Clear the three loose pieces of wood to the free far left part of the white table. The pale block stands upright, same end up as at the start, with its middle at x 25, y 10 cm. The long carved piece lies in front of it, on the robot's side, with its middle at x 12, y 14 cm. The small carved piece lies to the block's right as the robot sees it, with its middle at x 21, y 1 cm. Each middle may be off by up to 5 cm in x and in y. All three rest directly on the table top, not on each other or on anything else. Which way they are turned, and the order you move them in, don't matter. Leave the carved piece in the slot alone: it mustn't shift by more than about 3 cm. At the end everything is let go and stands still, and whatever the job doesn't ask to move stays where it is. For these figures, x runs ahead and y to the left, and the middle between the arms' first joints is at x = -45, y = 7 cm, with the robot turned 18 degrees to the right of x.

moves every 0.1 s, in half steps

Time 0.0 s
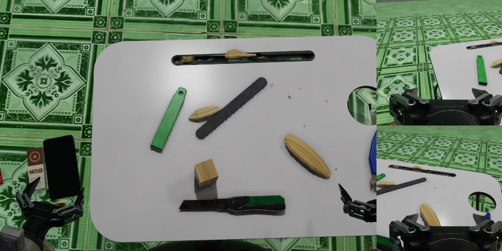C574 R597770295480561576596499526104e587727150 L429770292519559578597499477104e445732150

L524508518498510502460
L547514534497518505460
L550514535496518503460e423502525
L550514535496520503465e417500533
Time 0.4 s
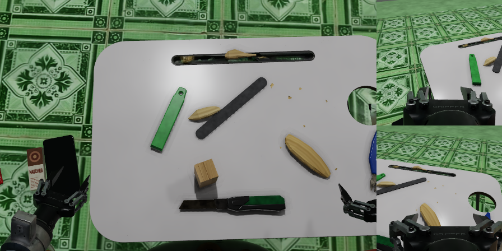C574 R597770295480561576596499526104e587727150 L436772298526561575594501467059e435733154

L556520536493522505477
L559520543495524505488
L562518545497524505500
L559520543495524505500e384482576
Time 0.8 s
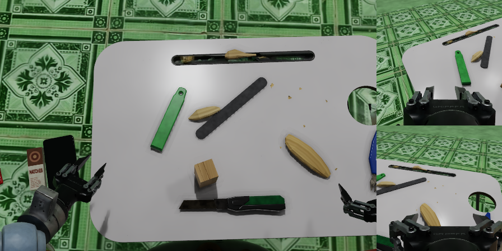C574 R597770295480561576596499526104e587727150 L448776306535565568588502453042e419735166

L561518543495524505500e355452590
L558524537493524507500
L560524537493524505500
L559522539495524505500e412462621
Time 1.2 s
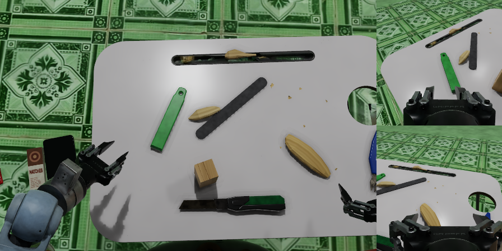C574 R597770295480561576596499526104e587727150 L461779314543569559579503439042e396727186

L555522542495524507500
L555522542495524507500
L556518544495522505500e460474630
L554518545495522507500e469468632
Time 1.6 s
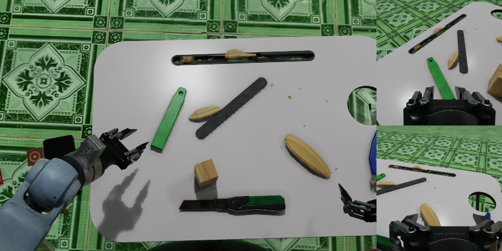C574 R597770295480561576596499526104e587727150 L473783322550572548568503426042e386723211

L552520547496524509500
L556518546495524507500
L554518548495522507500
L554518548495522505500
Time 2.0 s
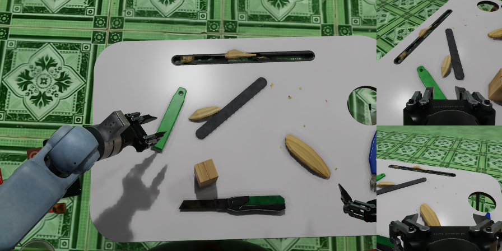C574 R597770295480561576596499526104e587727150 L484787330553576537554502416042e387720234

L554518548495524505500
L554522546497522507500
L550522545497520507500
L546522538495518505500e539494582
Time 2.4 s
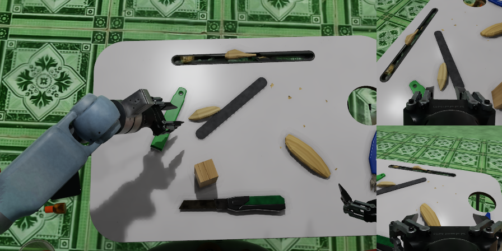C574 R597770295480561576596499526104e587727150 L496792338556579525540501408042e394722251

L530516531497512505500e525484564
L521520522499510504500
L519524515498508502500
L517524513498506502500
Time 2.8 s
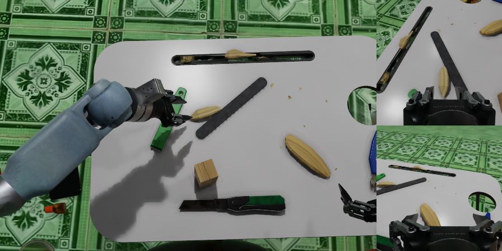C574 R597770295480561576596499526104e587727150 L500795342556581520533501406042e398721261

L512518510498506500500e512488528
L512512508e507482527
L504512509500504502500
L509510506
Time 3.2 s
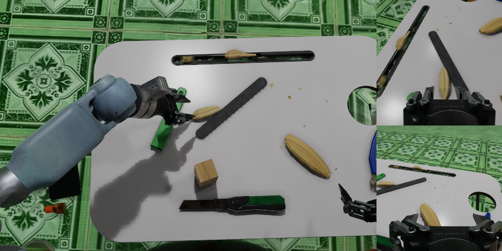C574 R597770295480561576596499526104e587727150 L503798343556581518530500405042e400719265

L507510507498504502500
L509510506
L508508509
L505506503e501484516
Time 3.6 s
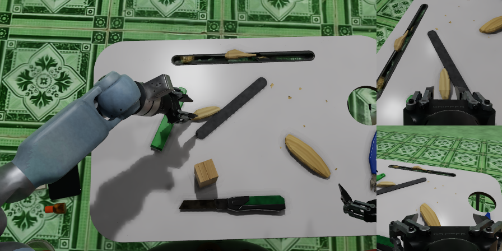C574 R597770295480561576596499526104e587727150 L504800344556581517529499404042e402719267

Le498482513
L494500503
L496500503
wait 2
L505522503500502500500
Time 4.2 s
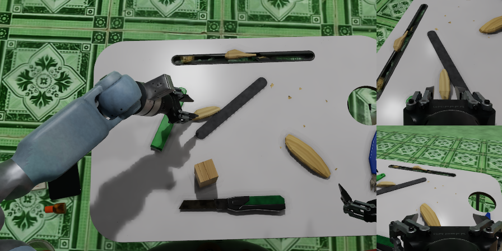C574 R597770295480561576596499526104e587727150 L505800345556581517529500404042e402717268

L511540506500504500500
L510534500
L508530498
L509530502
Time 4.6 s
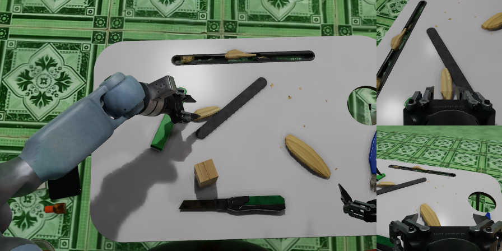C574 R597770295480561576596499526104e587727150 L507806346556581516527500404042e405719270

L512532500e515500513
L508528500e511496514
L505518503
L505512503
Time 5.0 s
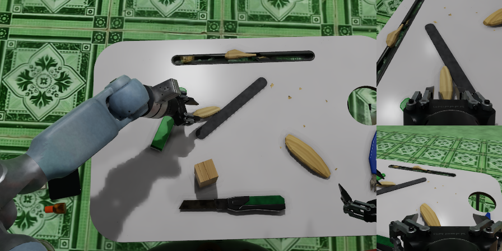C574 R597770295480561576596499526104e587727150 L508811346556581516527500404042e407720272

L504512501
L506514501
L506516499
L506516499e506494511
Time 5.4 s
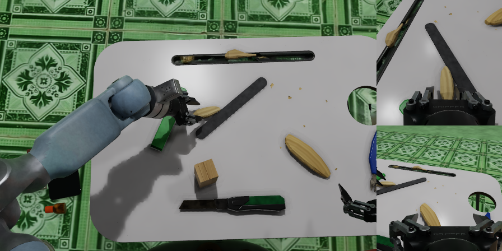C574 R597770295480561576596499526104e587727150 L509813346556581516527500404042e408720272

L504512499e504490511
L500504502
hold
hold
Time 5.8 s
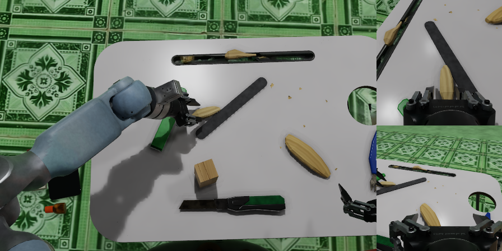C574 R597770295480561576596499526104e587727150 L509814346556581516527500404042e409719274

hold
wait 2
L500500500500500500460
L500500500500500500460
L500500500500500500469
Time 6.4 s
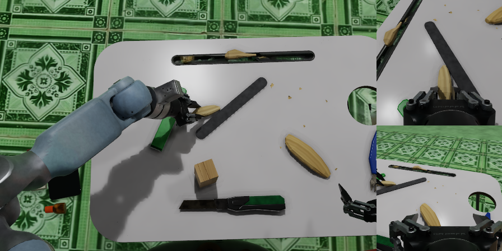C574 R597770295480561576596499526104e587727150 L509814346556581516527500404028e409719274

L500500500500500500473
L500500500500500500473
L500500500500500500473
L498464500
L496428503
L475406527502496500490
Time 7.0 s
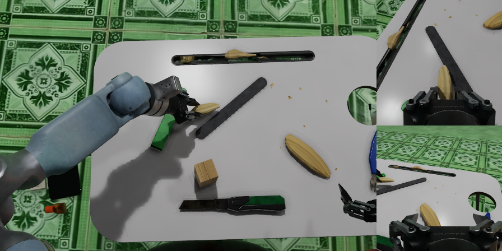C574 R597770295480561576596499526104e587727150 L508806347556582515528499404028e406716274

L454408546502490500490
L439444555502488500490
L443476552502490500490
L440496548500490500490
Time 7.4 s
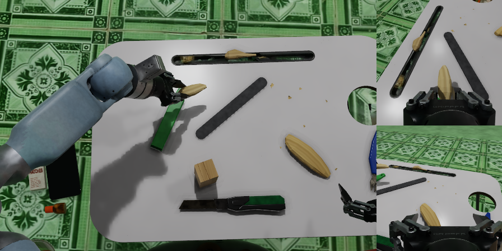C574 R597770295480561576596499526104e587727150 L498797356555581520534500406028e403710273

L456496535500494500490e495478505
L454496537500494500490e495478507
L447500543500492502490
L437502551500490502490
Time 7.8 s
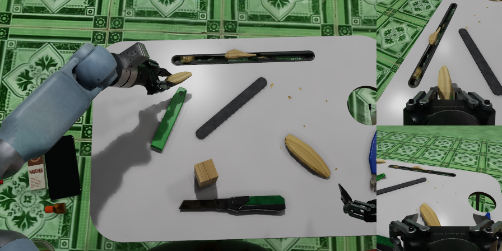C574 R597770295480561576596499526104e587727150 L489796364554581522538500408028e402708274

L456500535500494500490
L456504535500494500490
L451506540500492500490
L439510551500490502490
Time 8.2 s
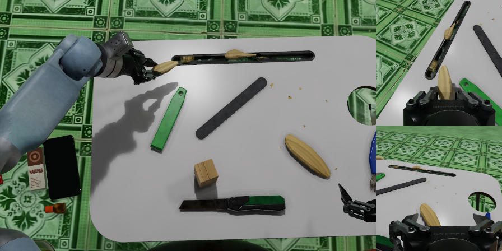C574 R597770295480561576596499526104e587727150 L479797372553581525543500410028e403707275

L458506535500494502490
L470526524500494500490
L475544519498494500490
L472554516498492500490
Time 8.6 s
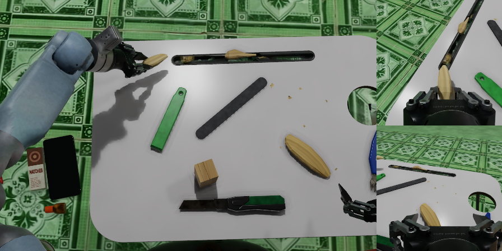C574 R597770295480561576596499526104e587727150 L473802378551581528547500412028e406709277

L478544512
L483530507
L492524502
L498524498
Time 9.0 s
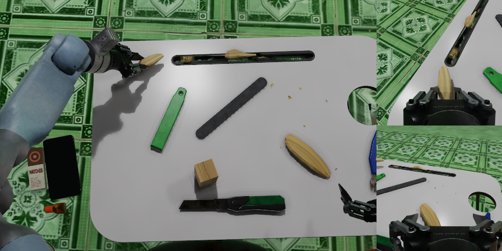C574 R597770295480561576596499526104e587727150 L471807380551581529548501412028e408711278

L499526496
L497522496
L497520496
L499520496
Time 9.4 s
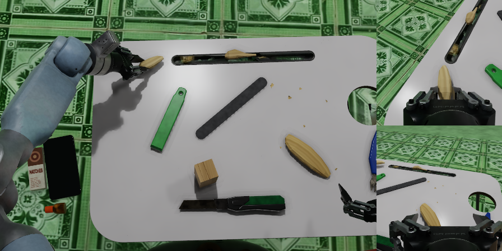C574 R597770295480561576596499526104e587727150 L471811380551581529548500412028e410712279

L499518496
L497518496
L497514496
L499510496
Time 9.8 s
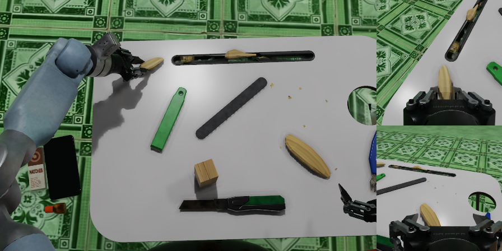C574 R597770295480561576596499526104e587727150 L471813380551581529548500412028e411713279

L499506496
L499504496
L499504496
L499504496
L499504496
L501504496
L502502498
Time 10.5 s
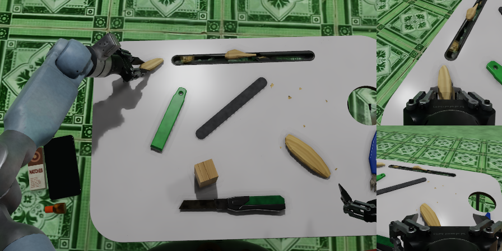C574 R597770295480561576596499526104e587727150 L470813379551581528548500412028e411714279

hold
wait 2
L500500500500498500520
L500498500500498500520
L500498500500500500518
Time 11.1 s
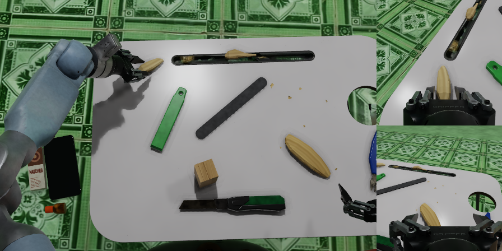C574 R597770295480561576596499526104e587727150 L471814379551581528548500413040e411714279

L498498500500500500507
hold
hold
hold
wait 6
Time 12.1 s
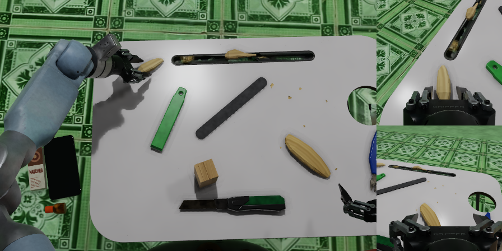C574 R597770295480561576596499526104e587727150 L471814379551581528549500413047e410713278

L489464494500500500531
L479430486500500500531
L482406471502502498522
L499404451502504498507
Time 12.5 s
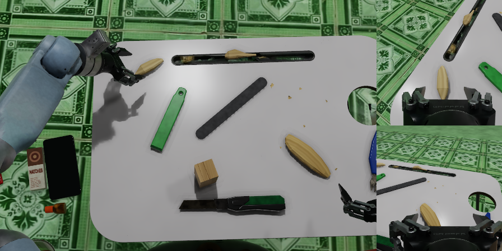C574 R597770295480561576596499526104e587727150 L466801374550582528549500413077e401708273

L518428437500506498500
L530448437502506498500
L534462436500506500500
L534474434500506500500
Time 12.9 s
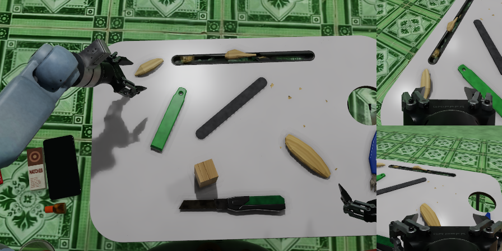C574 R597770295480561576596499526104e587727150 L469791363551582527546500411077e392703265

L542480435500506498500
L541486431
L541488431500506498500
L541488429500506500500
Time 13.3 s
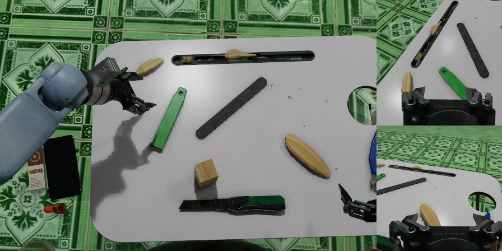C574 R597770295480561576596499526104e587727150 L476788350552582526544500410077e388701259

L539488431500504500500
L543486430500506498500
L541488429500506498500
L539488431
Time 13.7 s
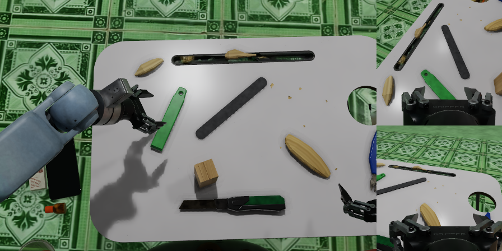C574 R597770295480561576596499526104e587727150 L482785339552582525542501409077e385701254

L539490429500504498500
L541488429500506498500e489486488
L539488431e492482491
L538488431498506500500
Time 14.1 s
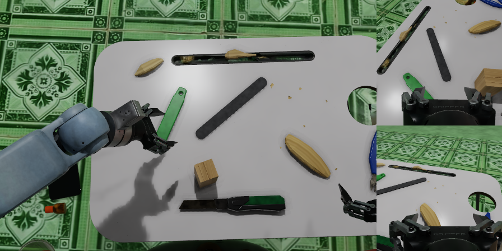C574 R597770295480561576596499526104e587727150 L490782324553581523540500408077e383698251

L539488429498506500500
L538488431
L541492427500506500500
L538494433
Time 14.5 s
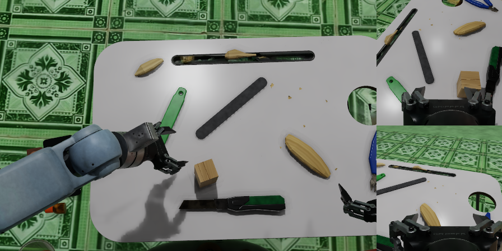C574 R597770295480561576596499526104e587727150 L497780312554581522537501407077e382698249

L535498440e499488506
L526498454498504498500
L522506469
L520514478
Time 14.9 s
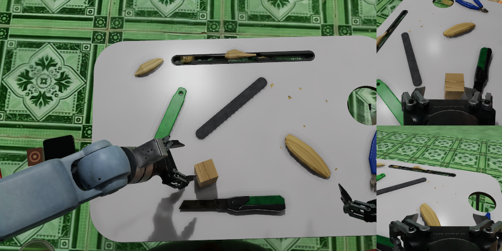C574 R597770295480561576596499526104e587727150 L502780305554581521536500407077e382697250

L520516478e508492521
L519514480e507484525
L512510487
L512508489500502500500
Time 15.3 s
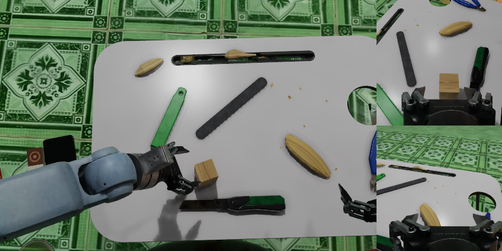C574 R597770295480561576596499526104e587727150 L504783302554581521535500406077e384696253

L512508489
L512510487e509484523
L511510486e509478525
L507506493
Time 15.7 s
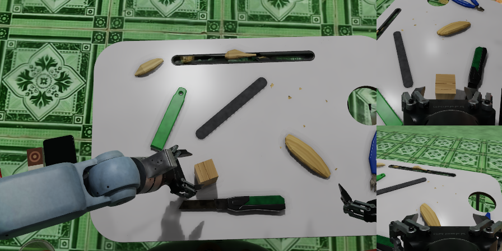C574 R597770295480561576596499526104e587727150 L506784300555581520535500406077e385694256

L505502495
L504502497
L504502497
L504500497
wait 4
L511526502
L517550505
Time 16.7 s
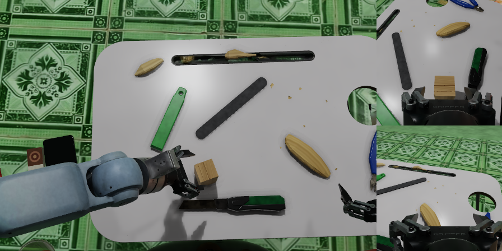C574 R597770295480561576596499526104e587727150 L508787301555581520535500406077e386694258

L509544502
L507538503e518500529
L509536506e521498535
L507538505
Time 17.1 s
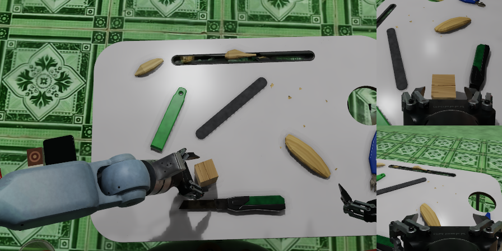C574 R597770295480561576596499526104e587727150 L511794301555581520535500406077e390696264

L505532507
L505524505
L504522501e514496522
L502518502e514490522
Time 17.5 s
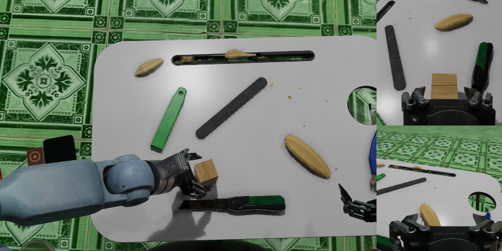C574 R597770295480561576596499526104e587727150 L512799301555581520535499406077e392697267

L501516504
L501516506
L503516504
L502516500e511496516
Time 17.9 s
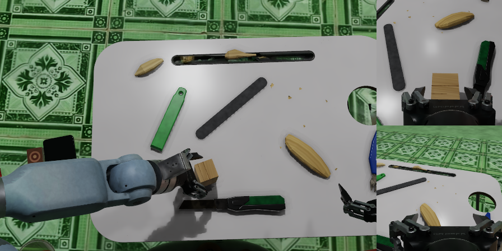C574 R597770295480561576596499526104e587727150 L513801302555581520535499406077e394697269

L500512502e512490518
L499506504
L497502505
hold
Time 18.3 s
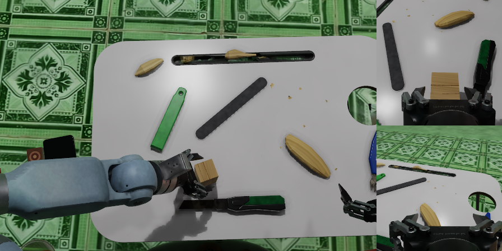C574 R597770295480561576596499526104e587727150 L513802302555581520535500406077e395696271

hold
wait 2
L498502500500500502460
L498502500500500502460
L500500500500502500460
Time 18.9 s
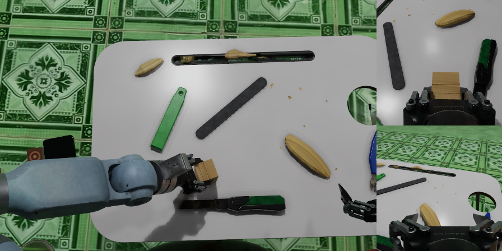C574 R597770295480561576596499526104e587727150 L513802302554582520535500406048e395696271

L500500500500502500460
L500500500500500500460
L500500502500500500460
L500500502500500500460
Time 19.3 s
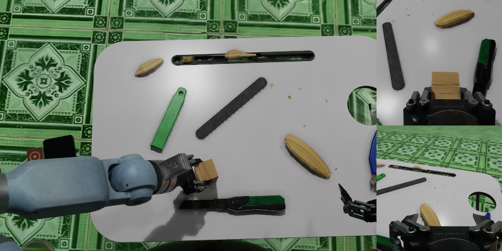C574 R597770295480561576596499526104e587727150 L513802302555581520534500406047e395695271

L498466502
L498432502
L489408527502496498490
L474408546502494498490
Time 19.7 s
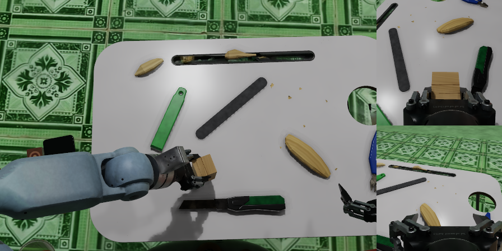C574 R597770295480561576596499526104e587727150 L510790305554582520536499407047e392690269

L459440563504492499490
L457470563504494499490
L453490562502492500490e492470491
L450494567502492500490e495470495
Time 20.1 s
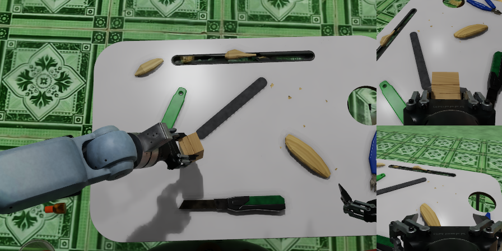C574 R597770295480561576596499526104e587727150 L502784316554581523540499408047e388683265

L449498563500494502490
L448500565500492502490
L450500565502492500490
L448500565502492500490
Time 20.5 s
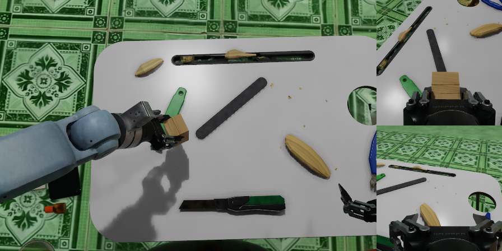C574 R597770295480561576596499526104e587727150 L493784328553581525544499410047e387681264

L448500565500492502490
L450498567500492502490
L452498567502494500490
L452496567502494500490
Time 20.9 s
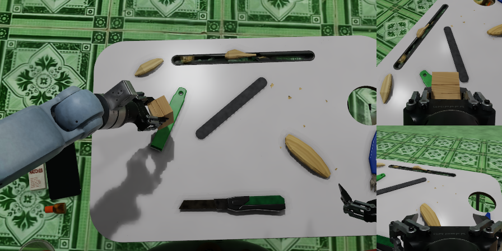C574 R597770295480561576596499526104e587727150 L483785339551582527548499412047e387680264

L450498565502492502490
L452496567502492502490
L453496564502494500490
L454494568502494500490
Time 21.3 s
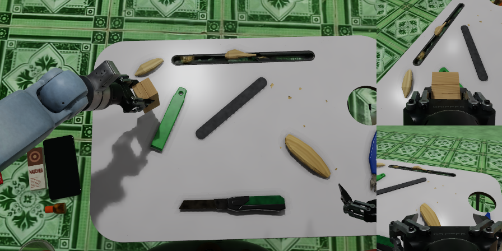C574 R597770295480561576596499526104e587727150 L473785351550582530552499415047e389679266

L452496567502492500490
L452496567502492500490
L452498565500492500490
L452498565500494500490
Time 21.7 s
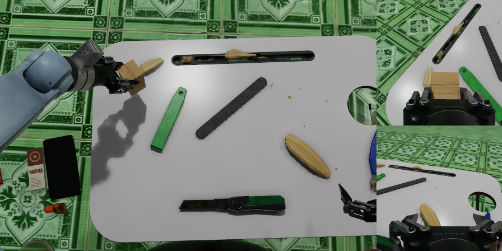C574 R597770295480561576596499526104e587727150 L464784363548582532556499417047e391680269

L453498564502494500490
L450504565502492502490
L451512561500492500490
L453514560500492500490e521528522
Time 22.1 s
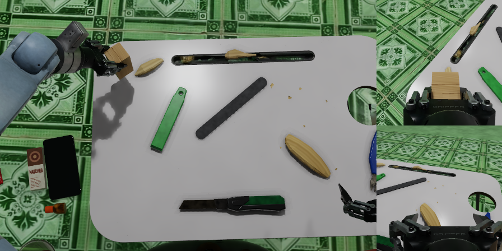C574 R597770295480561576596499526104e587727150 L455786375547581534560500420047e395682273

L461532548500492500490e520538519
L476546533500494500490
L485550517
L487538515500496500490
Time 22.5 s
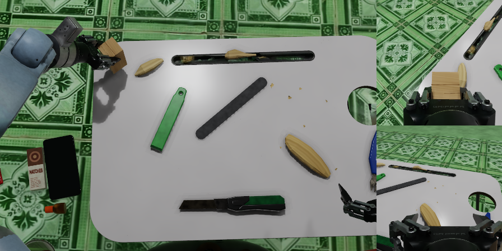C574 R597770295480561576596499526104e587727150 L450793381545581536562500422047e398688277

L488526513
L497522505
L503518504
L502520502
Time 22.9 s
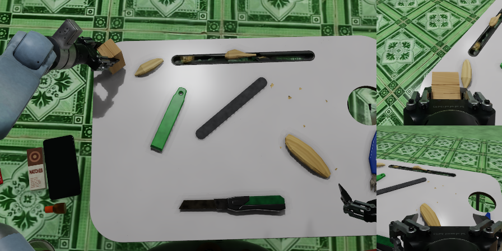C574 R597770295480561576596499526104e587727150 L449798382545582537563500422047e400690278

L502516502
L502514500
L502512500
L502514500
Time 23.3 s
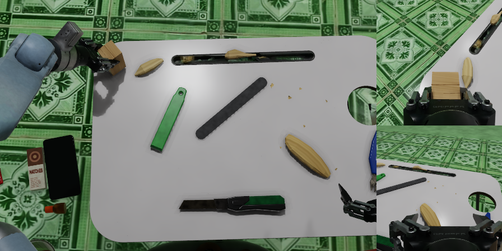C574 R597770295480561576596499526104e587727150 L449800382545582537563500423047e401692279

L502514502
L502508502
hold
hold
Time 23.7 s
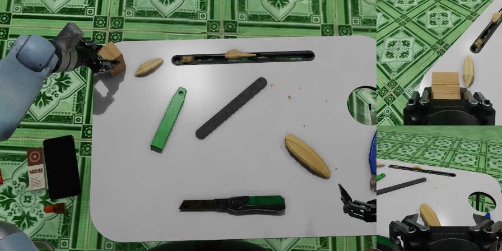C574 R597770295480561576596499526104e587727150 L449802382545582537563500423047e401693279

hold
hold
L502500500500500500532
L502500500500500500532
L502500500500500500528
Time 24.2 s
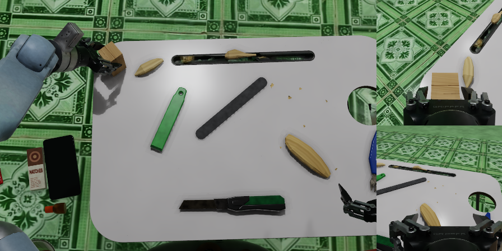C574 R597770295480561576596499526104e587727150 L449802383545581537563500423071e401693279

L502500498500500500511
hold
hold
hold
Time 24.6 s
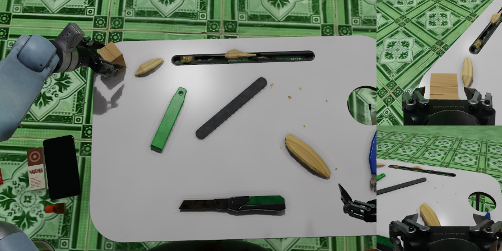C574 R597770295480561576596499526104e588727150 L449802382545581537563500423077e401692279

hold
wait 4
R491522514498488498468 L491472494
R481544526495474497468 L481444487
R488536521496480499476e575494528 L484454493
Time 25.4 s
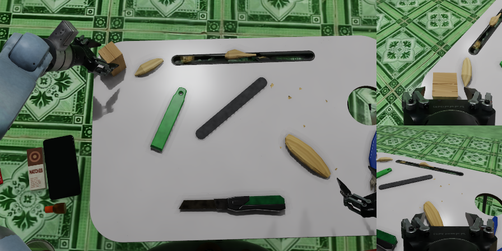C574 R594774298473563573593498536076e596728154 L447795381545581537564500423077e398689276

R493530516496486499493e563488522 L489458486
R487534515496482499500 L483450475
R483540520496480499500 L471434475
R492528514498486498500 L482456483e476486470
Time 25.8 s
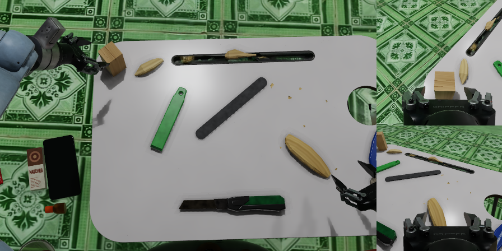C574 R592780301466565568589498546073e606727159 L443786378545581537564500423077e393684271

R491526514498486498500e549494531 L482466473e475492466
R487534519496482499500e559492541 L472462463
R486540521495480497500 L457456457
R491526514496486499500 L475468474
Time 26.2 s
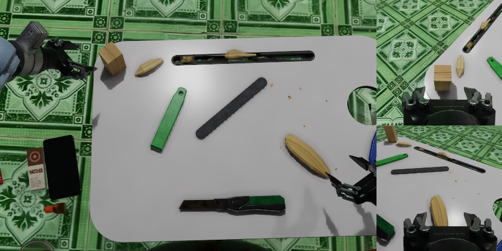C574 R590787305459567562582498557073e617727168 L436778371545581537564500423077e386681261

R490526512496486499500 L475482466
R487534517496482499500 L464488452
R485540519495480497500 L446486445
R492528514498486498500 L469490465
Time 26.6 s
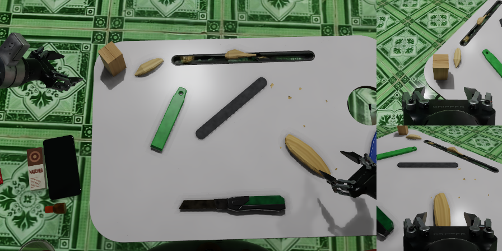C574 R587792308453569555575499566073e624727177 L428775363545581537564500423077e381679252

R490528512498488498500e529494535 L473492465
R488536513498488498500e528496541 L464496454
R487536515498488498500 L451498448
R490528512498492498500 L468498461e486508458
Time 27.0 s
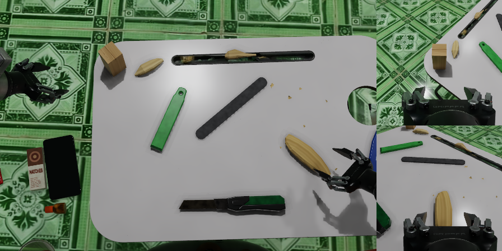C574 R585799310449570550570499572073e629727183 L420774354545581537564500423077e378678244

R495514507 L478496470e490510467
R498504500 L480498473
L481500475
L486500480
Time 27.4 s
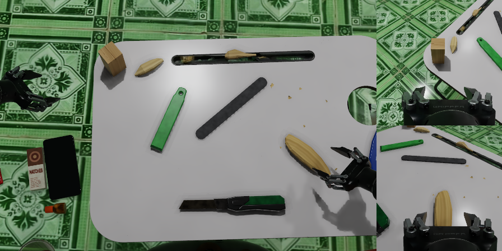C574 R584800311449571549569499572073e629728185 L416774349545581537564500423077e376679238

L489500484
L489500488
L492500489
L494500489
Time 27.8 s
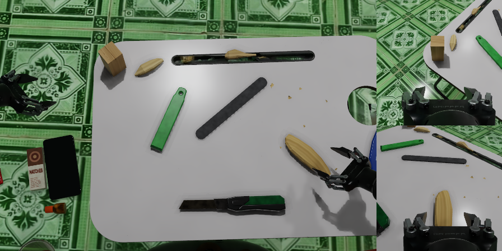C574 R584800311449571549569499573073e629727185 L414774347545581537564500423077e376679235

L494500489
L492500491
L492502491
L495502495
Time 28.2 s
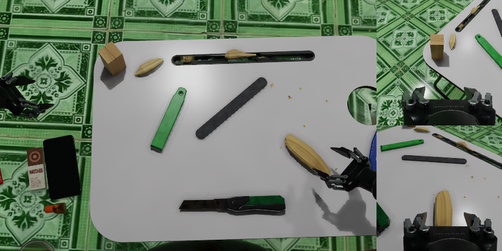C574 R584800311449571549569499573073e629728185 L412773346545581537564500423077e375679234

hold
hold
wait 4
R491522508
R482540514
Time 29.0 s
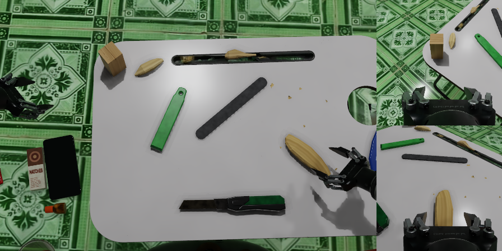C574 R583802311449571549568499573073e629728186 L412774345545581537563500423077e375679234

R488532511
R490526512
R491526514
R488528513
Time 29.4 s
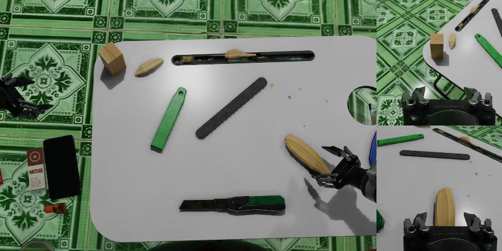C574 R581808313449571549568499573073e628732189 L412774345545581537563500423077e375679234

R492524510
R496516509
R495514507
R496512509
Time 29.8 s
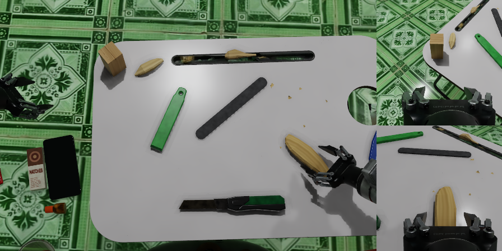C574 R580811314449571549568499573073e627734191 L412774345545581537563500423077e375679234

R495512507
R495510507
R495510507
R495510507
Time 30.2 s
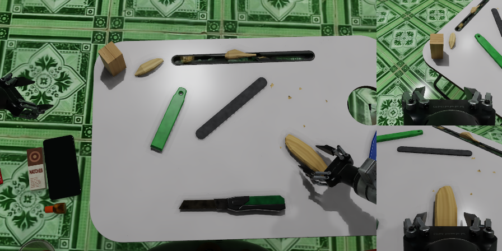C574 R579813315449571549568499573073e626735192 L412774345545581537563500423077e375679234

R499508504
R499504504
hold
hold
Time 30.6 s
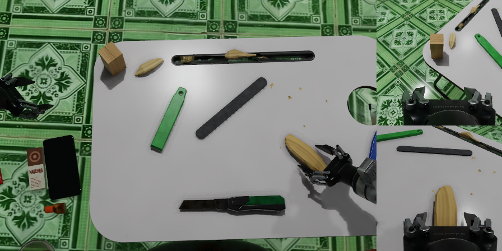C574 R578814316449571549568499573073e626735192 L412774345545581537563500423077e375679234

hold
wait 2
R500500500500500500460
R502500500498500500460
R500500500498500500460
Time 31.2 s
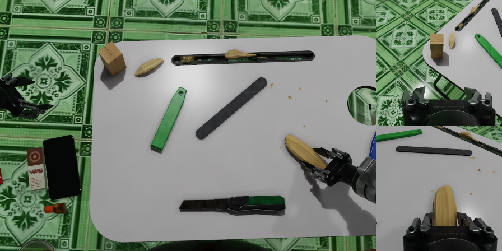C574 R578814316449571549569499573045e626736192 L412774345545581537563500423077e375679234

R500500500500500500460
R500500498500500500460
R500500498500500500460
R498464498
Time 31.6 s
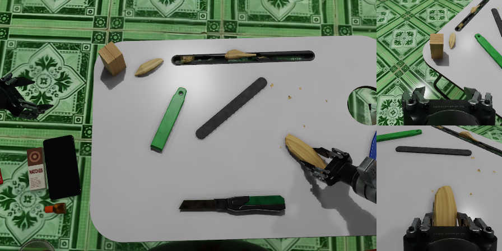C574 R578813316449571548569500573045e626736192 L412774345545581537563500423077e375679234

R496430499
R470408512
R442410517
R423438521
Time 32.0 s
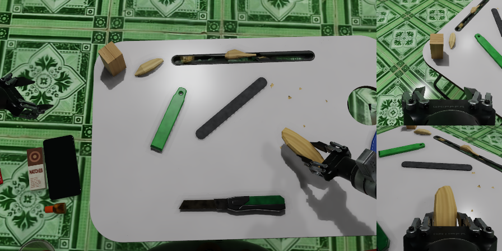C574 R572799318450572548569500572045e627734192 L412774345545581537563500423077e375679234

R423468521
R421490515
R449492512e500508522
R449492512502496502490e501508526
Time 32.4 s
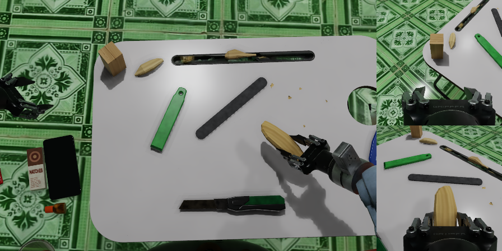C574 R559797321449571549569500573045e625739197 L412774345545581537563500423077e375679234

R442498515
R424496517
R449494512
R449492512
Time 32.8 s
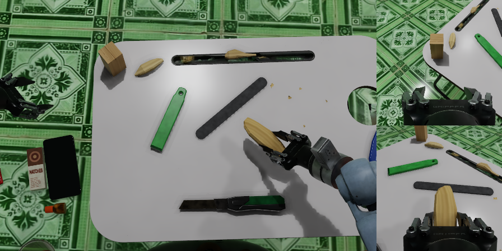C574 R548797323449571548568499573045e623742204 L412774345545581537563500423077e375679234

R440496516e514500548
R421494515e551468584
R457498508
R457500508
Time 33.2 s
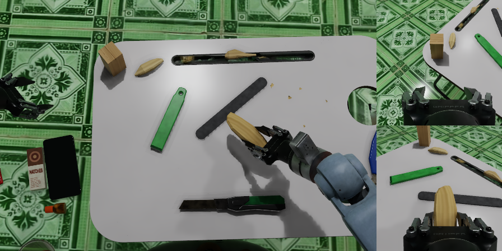C574 R538796326448570549568499573045e627740213 L412774345545581537563500423077e375679234

R440500514
R428500516
R455500509
R457498510500496500490
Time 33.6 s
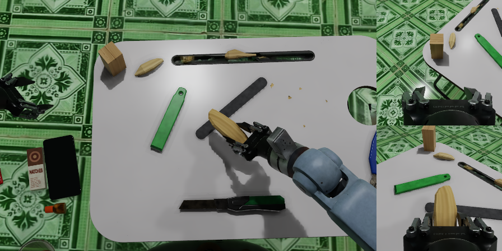C574 R525796329448570548568500574045e629738229 L412774345545581537563500423077e375679234

R444500515e496490574
R428498518e486492586
R451498512
R452496514
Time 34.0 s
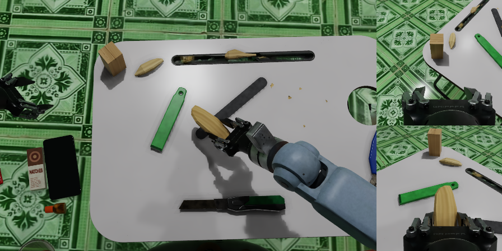C574 R514796331448571548567500574045e626737241 L412774345545581537563500423077e375679234

R442500517e473502560
R424496517e466502574
R456498513
R453498511
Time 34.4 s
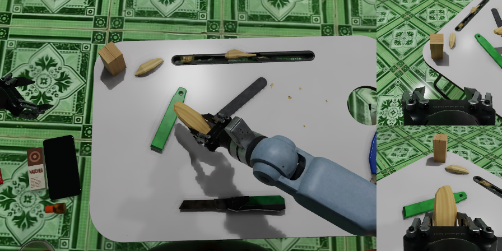C574 R503796334448570548567499574045e620738252 L412774345545581537563500423077e375679234

R444502515e463506550
R423496515500498500490e453502564
R456496515
R454498513
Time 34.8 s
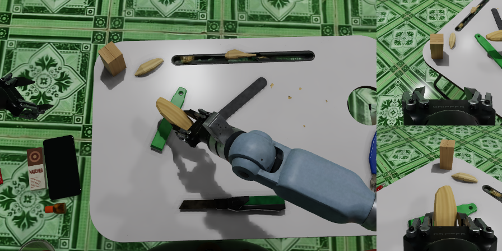C574 R492796337448571548567499574045e613739261 L412774345545581537563500423077e375679234

R444504517e458500545
R424498517498498502490e448498555
R458498514
R458500514
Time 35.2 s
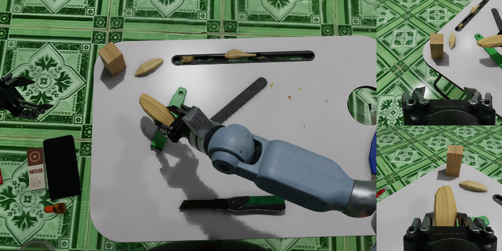C574 R481796340447571547566500575045e604739269 L412774345545581537563500423077e375679234

R444502515e454492544
R423498515e441486554
R456498517
R458506514
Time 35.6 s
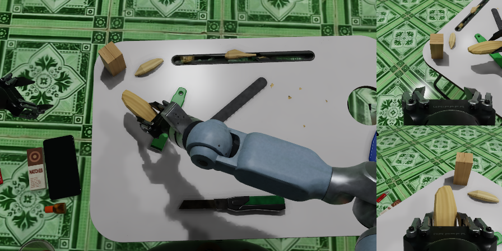C574 R469796342447571547566500575045e594738276 L412774345545581537563500423077e375679234

R444512517e450486536
R426510519500498500490e438480547
R461504518
R478528512
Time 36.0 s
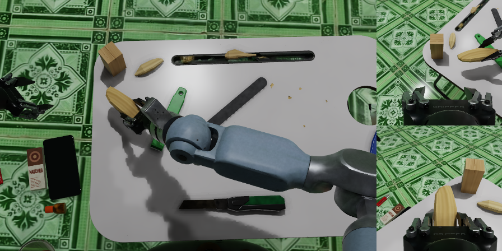C574 R459798345447571547565499576045e585736282 L412774345545581537563500423077e375679234

R477546507e475486519
R474550503e472482524
R483538509
R489524508
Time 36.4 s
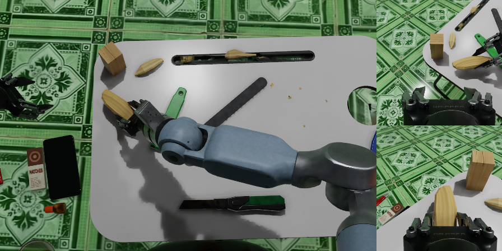C574 R454806346447571547566499576045e580734285 L412774345545581537563500423077e375679234

R494520503
R498522500e494488511
R499522496e496484513
R500514502
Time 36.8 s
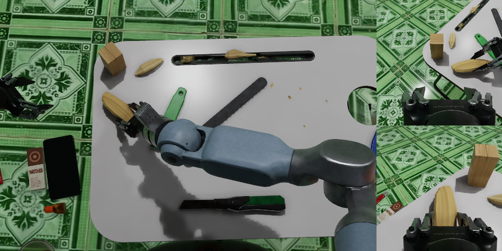C574 R454811346447571546566499576045e579733287 L412774345545581537563500423077e375679234

R498510502
R498512500
R498512498
R497512496e497492507
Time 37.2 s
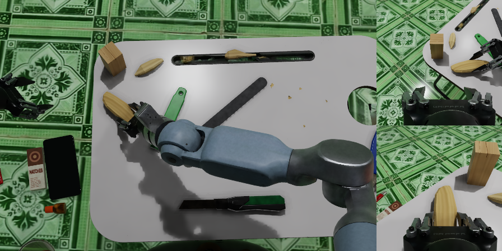C574 R454813346447571547566499575045e578733287 L412774345545581537563500423077e375679234

R497510496e498490509
R498502500
hold
hold
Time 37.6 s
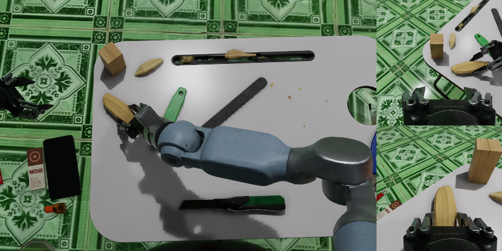C574 R454814346447571546565499576045e577732288 L412774345545581537563500423077e375679234

hold
R498498500500500502540
R498498502500500502540
R500500500500500500539
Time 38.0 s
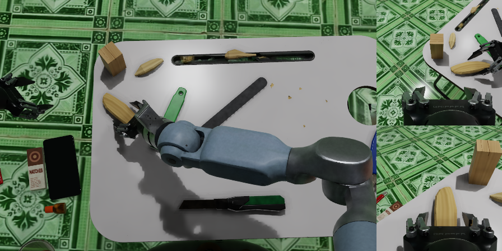C574 R453813346446570547566500575074e577732288 L412774345545581537563500423077e375679234

R502502500500500500520
R502502500500500500506
hold
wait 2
R509480492
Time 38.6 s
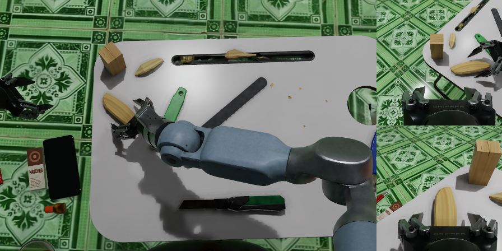C574 R454813346447570547566500575086e578731288 L412774345545581537563500423077e375679234

R517458484
R520428486
R514410487
R506400491
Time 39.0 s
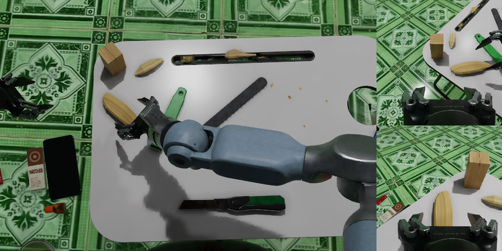C574 R458803343447571547566500575086e584729288 L412774345545581537563500423077e375679234

R502400491
R500412498e516450529
R498424500e510442533
R501456504
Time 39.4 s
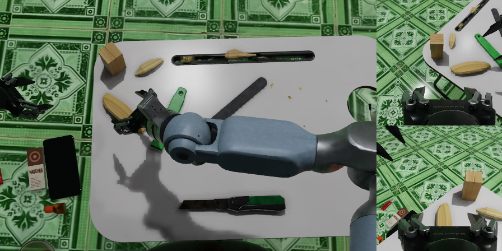C574 R458784342446570547566500575086e588720293 L412774345545581537563500423077e375679234

R502486500
R504504499
R504502499
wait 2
R504502501
R504502501
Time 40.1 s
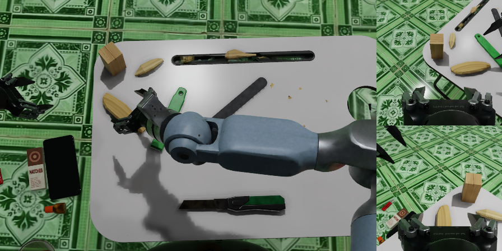C574 R458784342446570547566500576086e588719294 L412774345545581537563500423077e375679234

hold
hold
hold
hold
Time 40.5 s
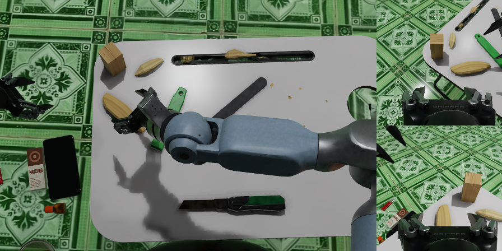C574 R458784342446570547566500575086e588719294 L412774345545581537563500423077e375679234

hold
hold
hold
hold
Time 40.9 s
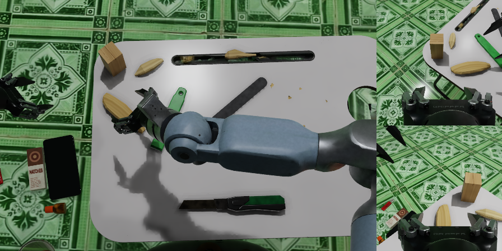C574 R458784342446570547566500575086e588719294 L412774345545581537563500423077e375679234

hold
hold
hold
hold
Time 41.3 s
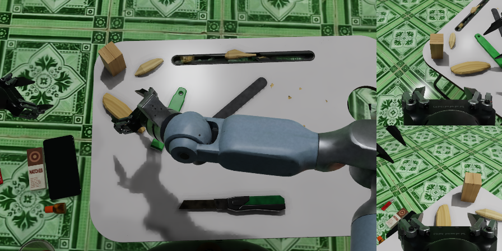C574 R458784342446570547566500575086e588719294 L412774345545581537563500423077e375679234

done
